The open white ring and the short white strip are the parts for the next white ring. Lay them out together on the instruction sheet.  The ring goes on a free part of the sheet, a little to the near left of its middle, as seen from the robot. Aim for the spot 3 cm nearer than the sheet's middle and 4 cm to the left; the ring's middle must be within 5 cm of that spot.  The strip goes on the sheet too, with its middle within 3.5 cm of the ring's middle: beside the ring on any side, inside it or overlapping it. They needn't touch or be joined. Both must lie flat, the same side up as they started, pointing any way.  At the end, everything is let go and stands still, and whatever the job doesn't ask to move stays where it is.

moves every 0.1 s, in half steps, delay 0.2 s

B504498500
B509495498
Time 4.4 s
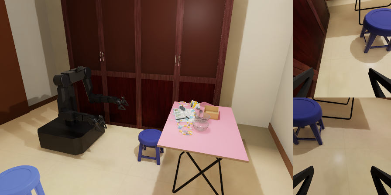C520 R393738673577555466469486406099e279712702 L437732802584552482472513405099e326712842

B513493496
B516491495
B518490495
B518490494
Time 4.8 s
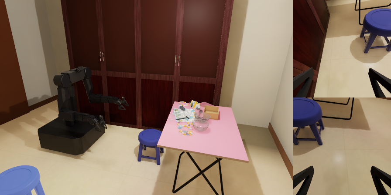C520 R394738672577555466469486406099e280712702 L438732801584552482472512405099e327712841

B518490494
B518490494
B519489495
B519489495
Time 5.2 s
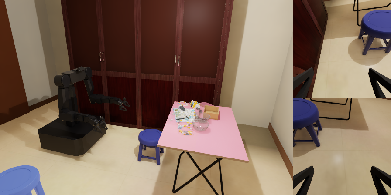C520 R396738667576555465468486406099e283712698 L442732796583552481471512405099e331712837

B519489495
B519490494
B518490494
B518490494
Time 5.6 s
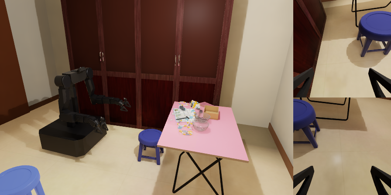C520 R398738662576555465467486407099e286712694 L446732790583552481470512405099e335712833

B518490494
B518489495
B518489495
B518489494
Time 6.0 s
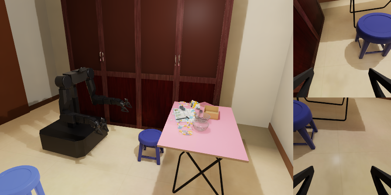C520 R400738657575555464465486407099e288712690 L449732784583552480469513406099e339712828

B518490494
B519490494
B519490494
B519490495
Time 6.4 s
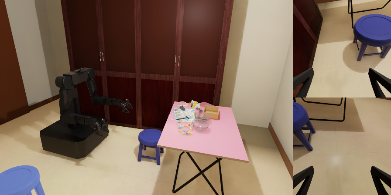C520 R402738652575555463464486408099e290712687 L453732779583552479468513406099e343712824

B519490495
B518490495
B518490494
B518489494
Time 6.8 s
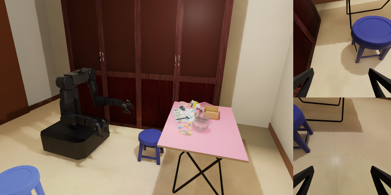C520 R405738647575555462463486408099e293712683 L457732773582552478467512406099e348712819

B518489494
B518489494
B518490495
B519490495
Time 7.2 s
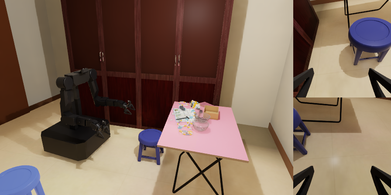C520 R407738642574555461462486408099e295712679 L460732767582552477466512407099e352712815

B519490494
B519490494
B519489494
B518489494
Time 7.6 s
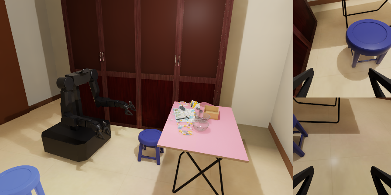C520 R409738637574555460461486409099e298712675 L463732762582552476465513407099e356712811

B518490495
B518490495
B518490494
B518490494
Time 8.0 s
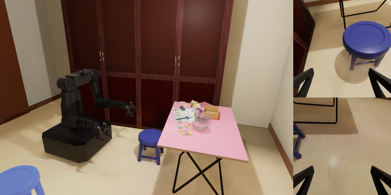C520 R411738631573555459460486409099e300712671 L467732756582552475464513408099e359712806

B518490494
B519490494
B519490495
B519490495
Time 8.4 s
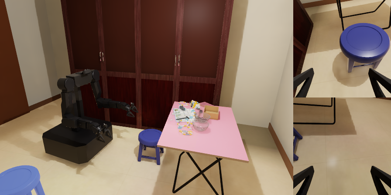C520 R412738626573555458459486410099e302712667 L470732750581552474462513408099e363712801

B519489495
B518489494
B518489494
B518490494
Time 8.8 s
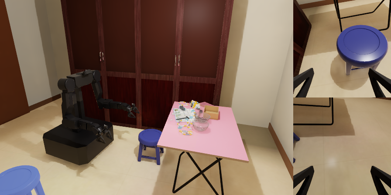C520 R414738621572555458458486410099e305712664 L473732744581552473462513409099e367712797

B518490494
B519490495
B519490495
B519490494
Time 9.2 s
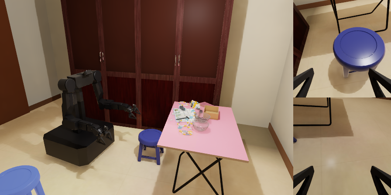C520 R416738616572555457457486411099e307712660 L476732738581552472460512409099e371712792

B519490494
B518490494
B518489494
B518489494
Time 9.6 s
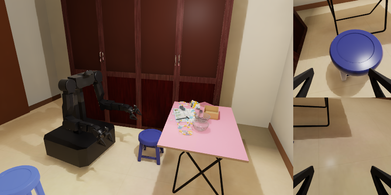C520 R418738611571555456456486411099e309712656 L479732732580552471459513409099e375712787

B518489495
B519490495
B519490494
B519490494
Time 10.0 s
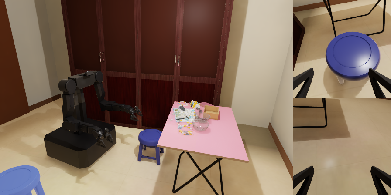C520 R419738605571555455455486412099e311712652 L482732726580552470458513410099e378712783

B519490494
B518490494
B518490495
B518490495
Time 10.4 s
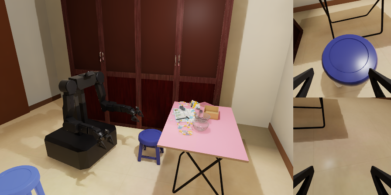C520 R421738600570555454454486412099e313712648 L485732720580552469457513410099e382712778

B518490495
B519490495
B519490494
B519490494
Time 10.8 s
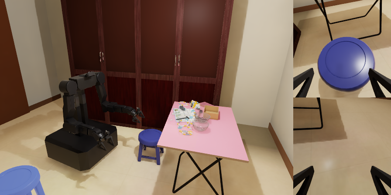C520 R422738595570555454453486413099e315712644 L488732715579552468456513411099e385712773

B518490494
B518489494
B518489494
B518490495
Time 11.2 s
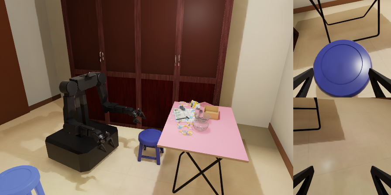C520 R424738590569555453452486413099e318712639 L491732708579552467455512411099e389712768

B519490494
B519490494
B519490495
B519490494
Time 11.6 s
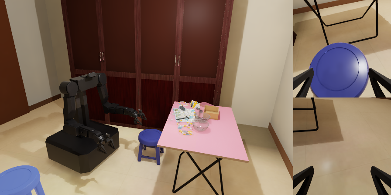C520 R425738584569555452451486414099e319712635 L494732702579552467454513412099e392712763

B519490495
B518490495
B518490494
B518490494
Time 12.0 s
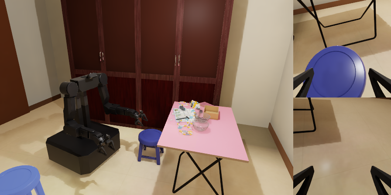C520 R426738579568555451450486415099e321712631 L496732696578552466453513412099e396712758

B518490494
B519490494
B519490495
B519489495
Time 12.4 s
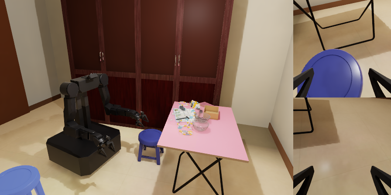C520 R427738574568555450449486415099e323712627 L499732690578552465452513413099e399712753

B514492496
B510494498
B506497499
hold
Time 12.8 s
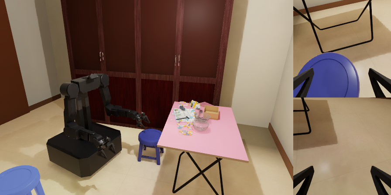C520 R429738569567555450448486416099e325712624 L501732685578552464451513413099e402712749

hold
hold
hold
L505478527499492510460
L508456553499484522460
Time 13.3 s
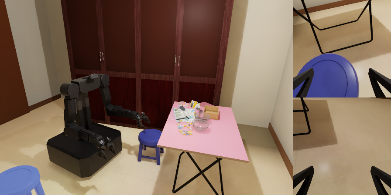C520 R429738568567555450448486416099e325712623 L502732684577552464451512414099e403712748

L520422574496476521470
L527408584499474522490
L532400581498474520500
L531398579497476518500
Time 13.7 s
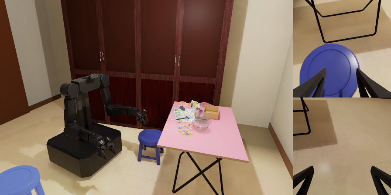C520 R429738568567555450448486416099e325712623 L501728694569567473460505409054e404711749

L526408580496476521500
L527410581497474523500
L529408580497474523500
L526410580496474521500
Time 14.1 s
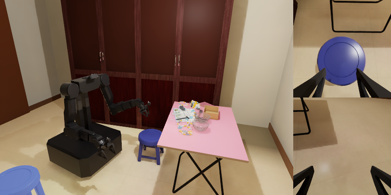C520 R429738568567555450448486416099e325712623 L504712710557581484476498403055e414707752

L526412587503476521500e664248756
L519420610521480527500e642220718
L518414615518476531500e601236642
L527408612518476522500
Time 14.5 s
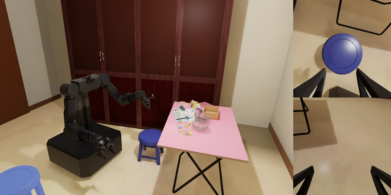C520 R429738568567555450448486416099e325712622 L507698721542590485494486401055e434684775

L518428578505476527500
L518440582504474530500
L528424602506470526500
L528420606506468526500
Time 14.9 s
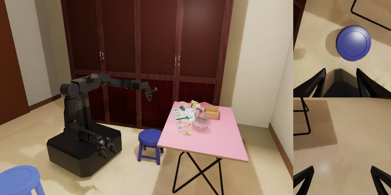C520 R429738568567555450448486416099e325712622 L509682738522597494510492401055e448642793

L524430600505470525500
L518436594505472527500e495364484
L516454574504478519500e495404487
L513470557503482510500e494442494
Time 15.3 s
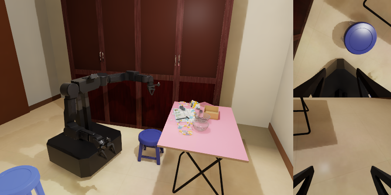C520 R429738568567555450448486416099e325712622 L512669751505600498525497403055e449617794

L511488535504488500500
L503506510
L502504503
hold
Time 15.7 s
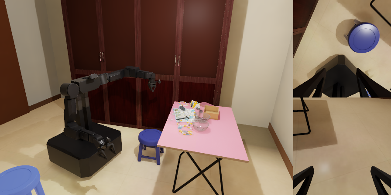C520 R429738568567555450448486416099e325712622 L513663759500600499533499406055e448606793

hold
B505498498
B510497497
B515495495
B518494495
B520494495
B520494494
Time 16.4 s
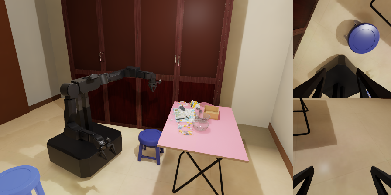C520 R430738566567555449448486416099e326712621 L515664757499600499533500406055e450606791

B520494495
B520494495
B520494495
B520494495
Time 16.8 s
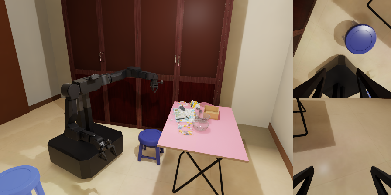C520 R432738561566555449447486417099e329712618 L519663751500600500532500405055e454606786

B520494494
B520494494
B520495495
B520495495
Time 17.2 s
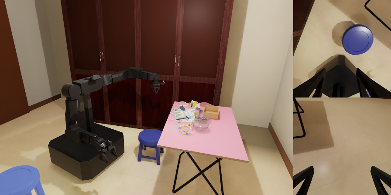C520 R434738557566555448446486417099e332712614 L523663746500600500531500405055e459606781

B520495495
B520494495
B520494495
B520494495
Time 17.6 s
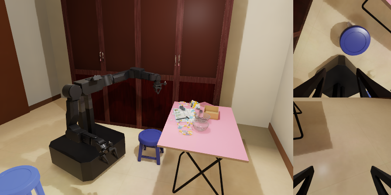C520 R436738552565555447445486418099e334712611 L527663740500600500530500405055e463606777

B520494494
B520494494
B520494495
B520494495
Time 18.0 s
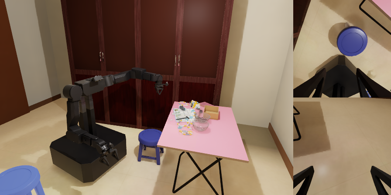C520 R438738548565555447444486418099e337712607 L531663735500600500529500404055e468606772

B520494495
B520494495
B520495495
B520495495
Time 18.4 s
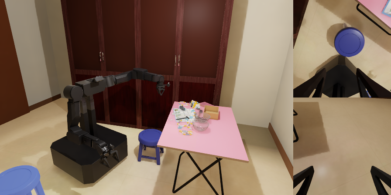C520 R440738543564555446443486419099e339712604 L535664729500600500528500404055e472606767

B520495494
B520494494
B520494495
B520494495
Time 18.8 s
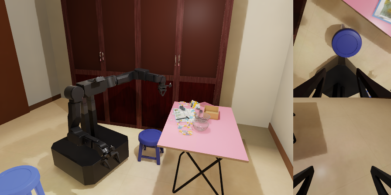C520 R442738539563555445442486419099e342712600 L539664723500600500527500404055e476606762

B520494495
B520494495
B520494495
B520494495
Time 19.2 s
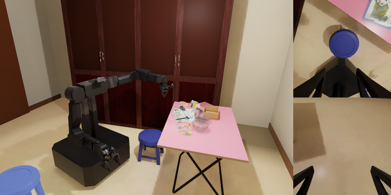C520 R443738534563555445442486420099e344712597 L543664718500600500526500403055e480606757

B520495494
B520495494
B520495495
B520494495
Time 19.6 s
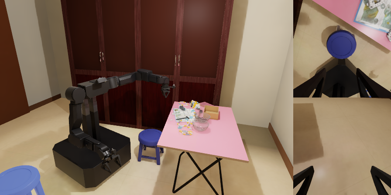C520 R445738529562555444441486421099e347712593 L547664712500600500525500403055e484606752

B520494495
B520494495
B520494495
B520494495
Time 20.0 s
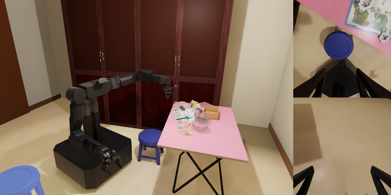C520 R447738525562555443440486421099e349712590 L550664706500600500524500403055e488606747

B520494495
B520495494
B520495494
B520495494
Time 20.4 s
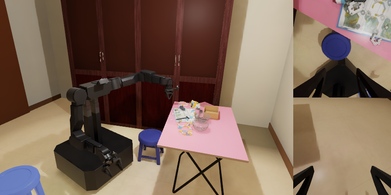C520 R448738520561555443439486422099e351712586 L554664700500600500523500403055e492606741

B521494495
B521494495
B521494495
B520494495
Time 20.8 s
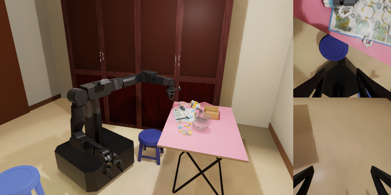C520 R450738515560555442438486423099e354712582 L557664694500600500522500402055e497606736

B520494495
B520495495
B520495495
B520495495
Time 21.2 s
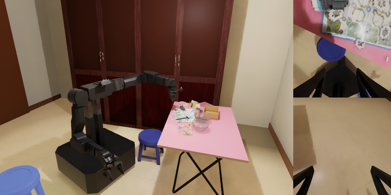C520 R452738510560555441437486423099e356712578 L561664689500600500521500402055e500606731

B520494495
B520494495
B520494494
B520494494
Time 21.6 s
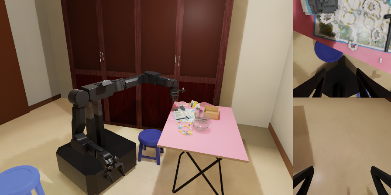C520 R453738506559555441437486424099e358712575 L564664683499600500520500402055e504606726

B520494494
B520495495
B516496497
B511497498
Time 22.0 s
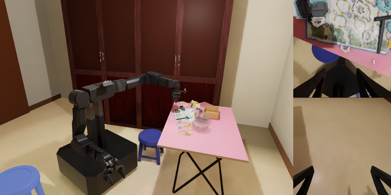C520 R454738501558555440436486425099e360712571 L568664677499600500519500402055e508606720

B506498499
hold
hold
hold
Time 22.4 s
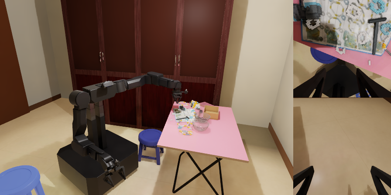C520 R456738498558555440435486425099e362712569 L569664673499600500518500402055e510607717

L490522501
L483544501
L473566499498504504500
L477570501
L483570498
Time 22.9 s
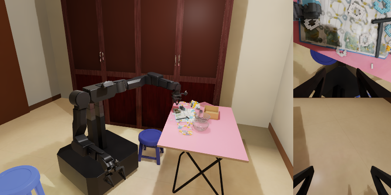C520 R456738498558555440435486425099e362712569 L569670674501600501519501402055e510608717

L487562497
L493536495e503502495
L496528495e503500495
L500528497500502500500
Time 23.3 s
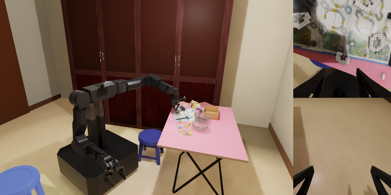C520 R456738498558555440435486425099e362712569 L566683675499600501518501402055e511612718

L499526493
L499526493
L502518490
L501514489
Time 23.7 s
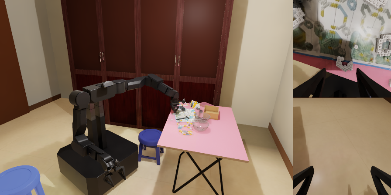C520 R456738498558555440435486425099e362712569 L566689675499600501518502402055e512613717

L501512489
L501512489
L501512489
L502510490
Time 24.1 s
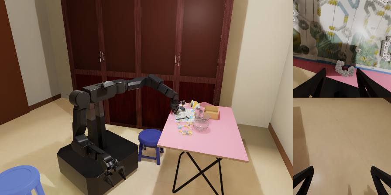C520 R456738498558555440435486425099e362712569 L566692675499600502518502402055e512614716

L502506490
L503504487
L501502489
L499502490
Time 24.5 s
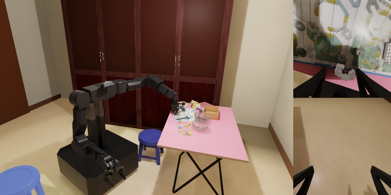C520 R456738498558555440435486425099e362712569 L566694675499600501518501402055e513614716

L499502490
L499502490
L499502490
L499502490
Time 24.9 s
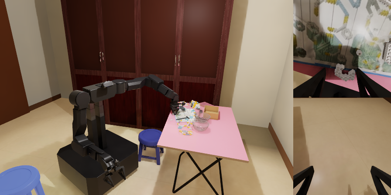C520 R456738498558555440435486425099e362712569 L566694675499600501518501402055e513614716

L499502493
L499502496
hold
hold
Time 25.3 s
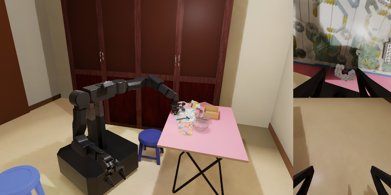C520 R456738498558555440435486425099e362712569 L566694674499600501517501402055e513614715

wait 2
L499498498
L497496497
L499496493
L498496488
L499496490
L499496493
L499496496
L500496497
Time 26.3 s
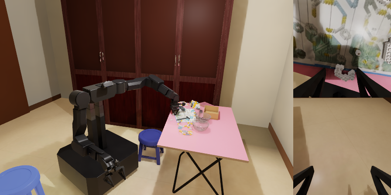C520 R456738498558555440435486425099e362712569 L566694673499600501518501402055e513614715

L500496497
L500496497
L500498497
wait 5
L500500500500502500471
L500500500500500500471
L501500504500500500482
L502500506500498500492
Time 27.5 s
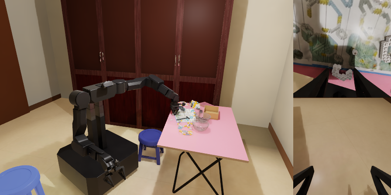C520 R456738498558555440435486425099e362712569 L566694672499600500516500401039e513614715

L502500506500498500492
L504500505500498500492
L502472506
L502444506
L510452502
L501484502
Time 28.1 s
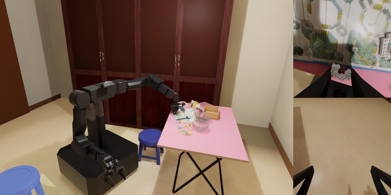C520 R456738498558555440435486425099e362712569 L565691672497600500517501401034e513614715

L496504508
L496506508
L496506508
L496506508
L496504508
L497504505
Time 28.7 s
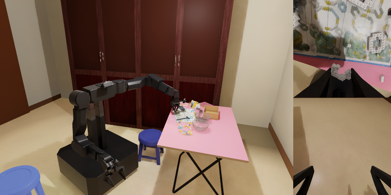C520 R456738498558555440435486425099e362712569 L566686672499600499517499401034e512612715

L500502503
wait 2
L524500506500506500490
L551498512500510500490
L576496522502504499490
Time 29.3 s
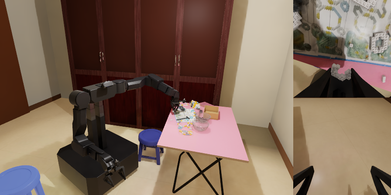C520 R456738498558555440435486425099e362712569 L566686672499600499515499401034e513612715

L581496516500504497490
L559498511500502497490
L551502515502500499490
L547504510502504499490
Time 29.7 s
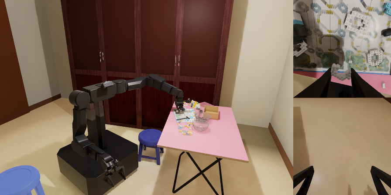C520 R456738498558555440435486425099e362712569 L578686675499600499508499400034e515612711

L548504507502502499490
L534510503
L525516505502498499490
L517518502
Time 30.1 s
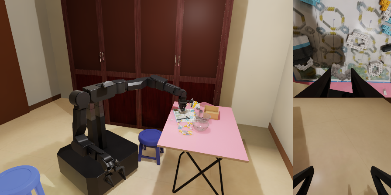C520 R456738498558555440435486425099e362712569 L585687677499600499504499400034e518613706

L515512496
L511510491
L507512489
L504514489e507498481
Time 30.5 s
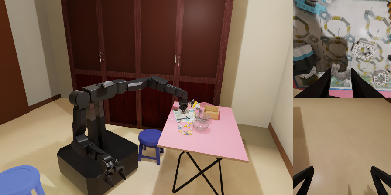C520 R456738498558555440435486425099e362712569 L588690679499600501504501400034e519615703

L504510489e506496482
L506502495
L508498494
L506498492
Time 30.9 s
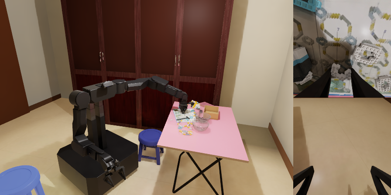C520 R456738498558555440435486425099e362712569 L587694678498600500505500400034e520615701

L508496491
L508494491
L508494491
L508494491
L504498492
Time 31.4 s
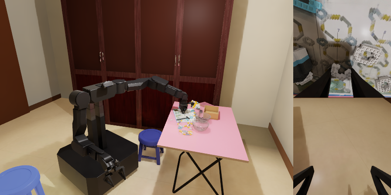C520 R456738498558555440435486425099e362712569 L588694679499600500505500400034e520615701

L503498495
hold
hold
hold
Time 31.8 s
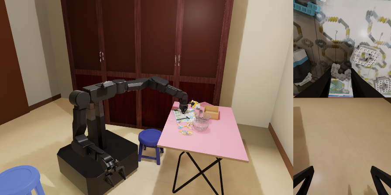C520 R456738498558555440435486425099e362712569 L588693678499600500505501400034e520615700

hold
hold
L499500498500502500514
L500500500500502500512
L500500500500500500509
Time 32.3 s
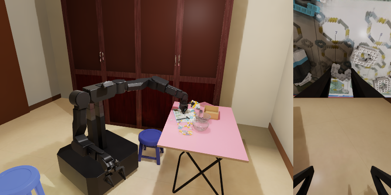C520 R456738498558555440435486425099e362712569 L588693678499600500504500400035e520615700

hold
hold
hold
hold
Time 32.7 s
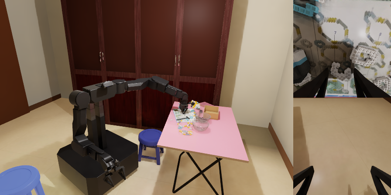C520 R456738498558555440435486425099e362712569 L588693678499600500504500400045e520615700

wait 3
L500492500
L500482500
L496472493500504500500
L491468492500506500500
L475474476500522500500
L467480473500534500500
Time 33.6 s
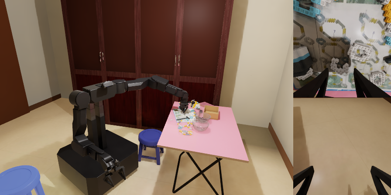C520 R456738498558555440435486425099e362712569 L588689676499600500503500400045e520613701

L456492466500540500500
L456498463500542500500
L454502460500542503500
L456502463501540502500
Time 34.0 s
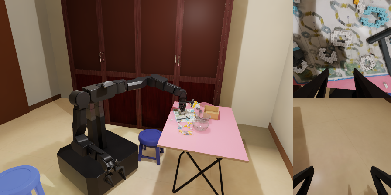C520 R456738498558555440435486425099e362712569 L583685670499600500481500402045e518610704

L456502463500540500500
L455504465500540500500
L456506466500540500500
L456506463500540500500
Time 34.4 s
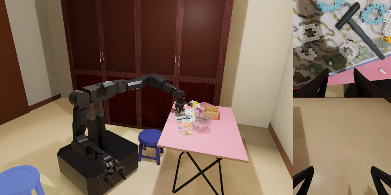C520 R456738498558555440435486425099e362712569 L575684661499600500454500411045e517609706

L459506464500540500500
L456506463500540500500
L458506462500540500500
L460506461500538500500
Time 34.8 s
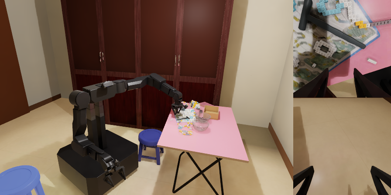C520 R456738498558555440435486425099e362712569 L568685653499600500432499427045e517609706

L474506472500526500500
L475506474500522500500
L478506477502522499500
L476508478502522499500
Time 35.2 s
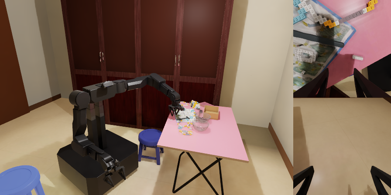C520 R456738498558555440435486425099e362712569 L562686648499600500418499443045e517609705

L479506478500518500500
L487506487500512500500
L489508491500510500500
L487510490501512502500
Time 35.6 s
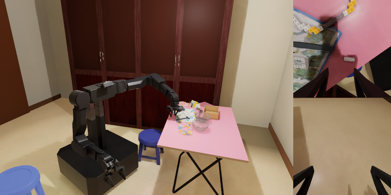C520 R456738498558555440435486425099e362712569 L559686644499600500412499452045e518609704

L484512487503514500500
L484512487502514499500
L485512489500512500500
L489510496501508502500
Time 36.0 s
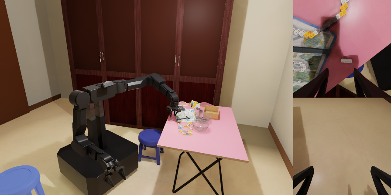C520 R456738498558555440435486425099e362712569 L558686642500600500409500458045e518608703

L492510499
L494508499
L494508499
L494508499
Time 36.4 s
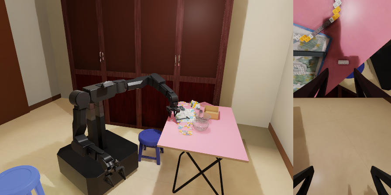C520 R456738498558555440435486425099e362712569 L557687641500600499408499461045e518608703

L496508501
L496508501
L496508501
L496506501
L497504500
hold
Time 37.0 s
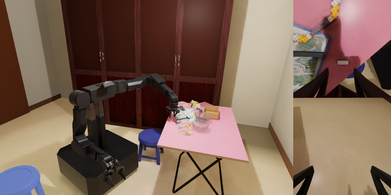C520 R456738498558555440435486425099e362712569 L557687641499600500408499462045e518609703

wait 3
L500510500
L497518500
L497520503
L498516501
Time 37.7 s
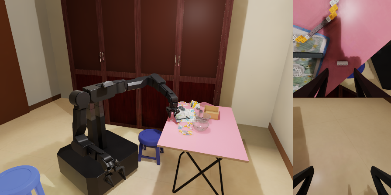C520 R456738498558555440435486425099e362712569 L556689641499600500407499462045e519609702

L500514500
L500514500
L501514502
L504512502
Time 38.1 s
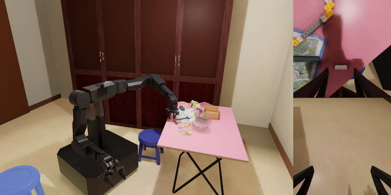C520 R456738498558555440435486425099e362712569 L556692641499600500407499463045e519610702

L504508502
L505506503
L505504503
L505502503
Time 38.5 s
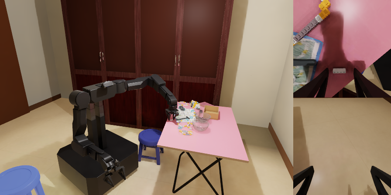C520 R456738498558555440435486425099e362712569 L555694641499600500407499463045e519611701

L505502503
L505500503
L505500503
L505500503
L505500503
L504500502
hold
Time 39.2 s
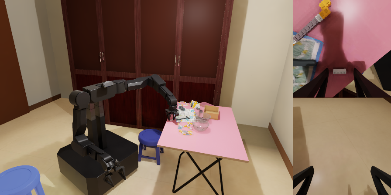C520 R456738498558555440435486425099e362712569 L555694641499600500407499463045e519611701

hold
hold
L501500502500500500466
L501500502500500500466
L500500500500500500479
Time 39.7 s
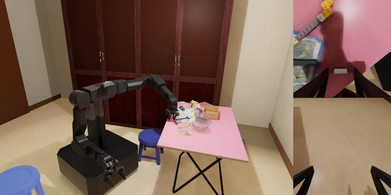C520 R456738498558555440435486425099e362712569 L556694641499600500407499463039e519611701

L500500500500500500492
L500500500500500500492
L500500500500500500492
L500472500
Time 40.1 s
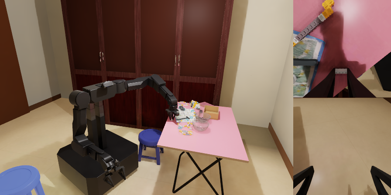C520 R456738498558555440435486425099e362712569 L556694641499600500407499462020e519611701

L500444500
L502450493
L499472490493500498490
L493494495
L492496499
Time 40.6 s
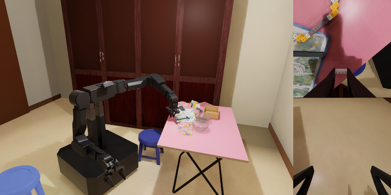C520 R456738498558555440435486425099e362712569 L557688642500600502407501462020e519609702

L494496499
L494498499
L496496498
L496496495
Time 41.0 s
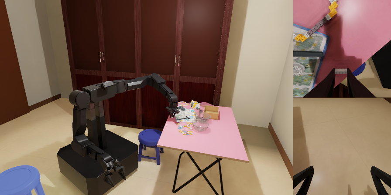C520 R456738498558555440435486425099e362712569 L556688642500600502407500462020e519609702

L497498497
hold
hold
hold
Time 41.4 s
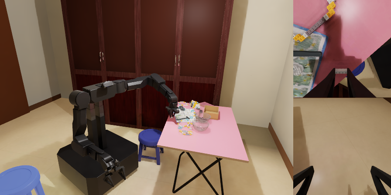C520 R456738498558555440435486425099e362712569 L556688641499600501407500463020e518609703

hold
L514496520500490500490
L528494539500478500490
L543494561500468500490
L552494569502464499490
L538494549500476497490
L537494547500476497490
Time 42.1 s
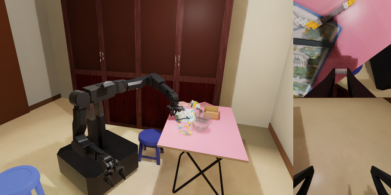C520 R455738498558555440435486425099e362712569 L560687648498600501413499450020e517609706

L542496553500470500490
L538496549500474500490
L542498556502474499490
L542500559502470499490
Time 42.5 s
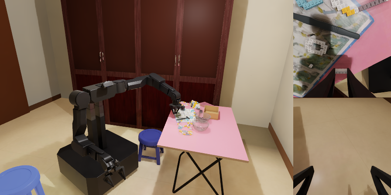C520 R455738498558555440435486425099e362712569 L566686657498600500423499436020e515609710

L538500552502474499490
L537504557502474499490
L539506559503470500490
L534506553503474500490
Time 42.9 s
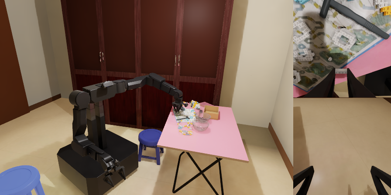C520 R455738498558555440435486425099e362712569 L572685666499600500434499425020e514610712

L530510551503482500490
L524516545501488502490
L524516545503488500490
L520522536503492500490
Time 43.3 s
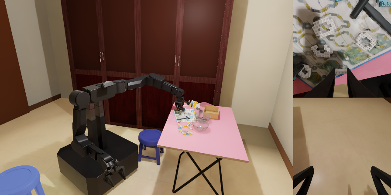C520 R455738498558555440435486425099e362712569 L578685673500600499445499417020e514610712

L513526525
L511528522
L508522516
L505522509
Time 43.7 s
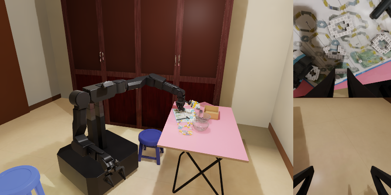C520 R455738498558555440435486425099e362712569 L581687679500600499448499415020e515611711

L503524503
L500526500
L502520499
L500518500
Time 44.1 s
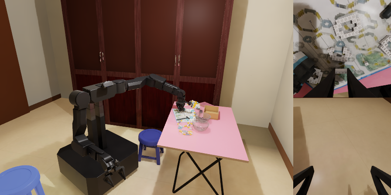C520 R455738498558555440435486425099e362712569 L582690680500600498449499414020e515612711

L500516500
L500514500
L500512500
L500512500
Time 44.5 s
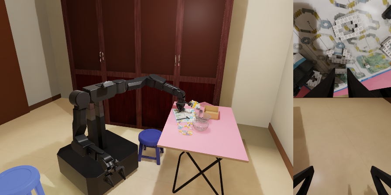C520 R455738498558555440435486425099e362712569 L582691680500600498449499414020e515613710

L500512500
L500512500
L500510500
L500506503
L500504503
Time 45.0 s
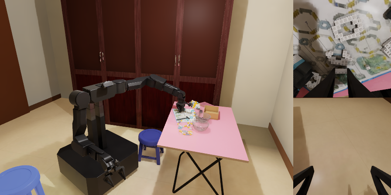C520 R455738498558555440435486425099e362712569 L582692680500600499449499414020e516613710

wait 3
L500504500
L500506500
L500506500
hold
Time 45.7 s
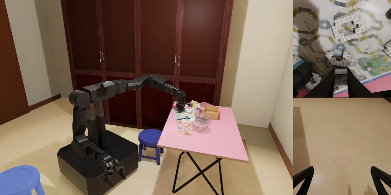C520 R455738498558555440435486425099e362712569 L582693680500600500449500414020e516613709

hold
hold
L502500499500500500516
L502500499500500500516
L500500500500500500512
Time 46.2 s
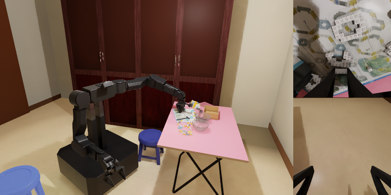C520 R455738498558555440435486425099e362712569 L582693680499600500449500414020e516613709

hold
hold
hold
hold
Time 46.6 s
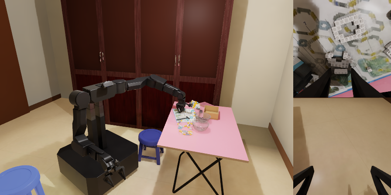C520 R455738498558555440435486425099e362712569 L582693680500600500449500414035e516613709

L498486501
L498470501
L493452498
L490436498
L469448500
L456464497
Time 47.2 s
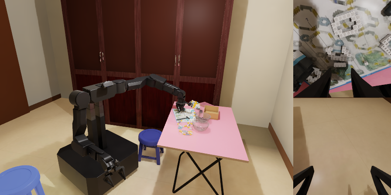C520 R455738498558555440435486425099e362712569 L581689680498600501449500414035e515612711

L451476494
L467482491
L475484489
L478486495
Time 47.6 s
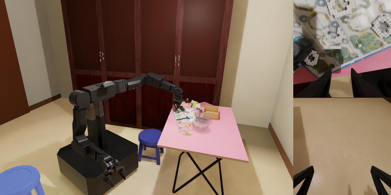C520 R455738498558555440435486425099e362712569 L573684681498600501450500414035e510610719

L477488498
L482488500
L485488497
L487486497
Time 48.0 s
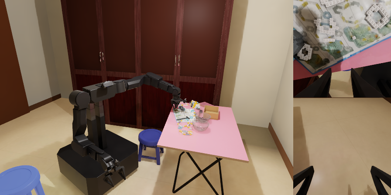C520 R455738498558555440435486425099e362712569 L568683681497600501449500414035e507610723

L487488497
L487488497
L493488498
L499488498
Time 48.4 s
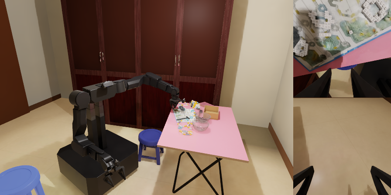C520 R455738498558555440435486425099e362712569 L565683681497600501449500414035e506611725

L503488500
L504488499
L504488499
L503488500
L502492499
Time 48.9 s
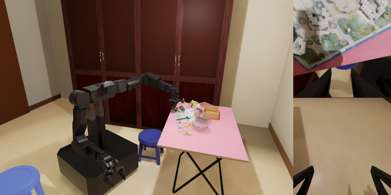C520 R455738498558555440435486425099e362712569 L564683681497600501449499414035e505611725

hold
hold
hold
hold
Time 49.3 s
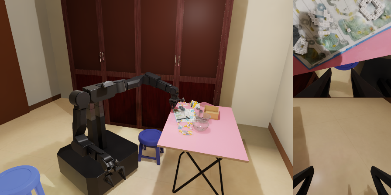C520 R455738498558555440435486425099e362712569 L565682681499600500449500414035e505611726

hold
hold
hold
hold
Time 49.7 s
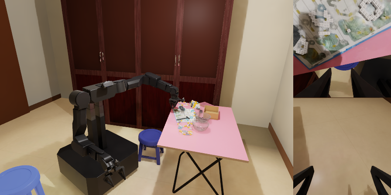C520 R455738498558555440435486425099e362712569 L565681680499600500449500414035e505611726

hold
hold
hold
hold
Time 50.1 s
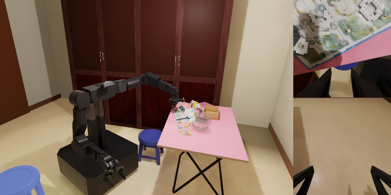C520 R455738498558555440435486425099e362712569 L565681680499600500449500414035e505611726

hold
hold
hold
hold
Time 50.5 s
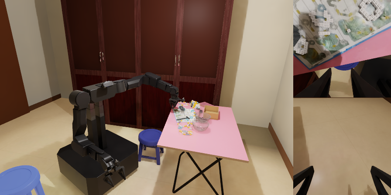C520 R455738498558555440435486425099e362712569 L565681680499600500449500414035e505611726

done
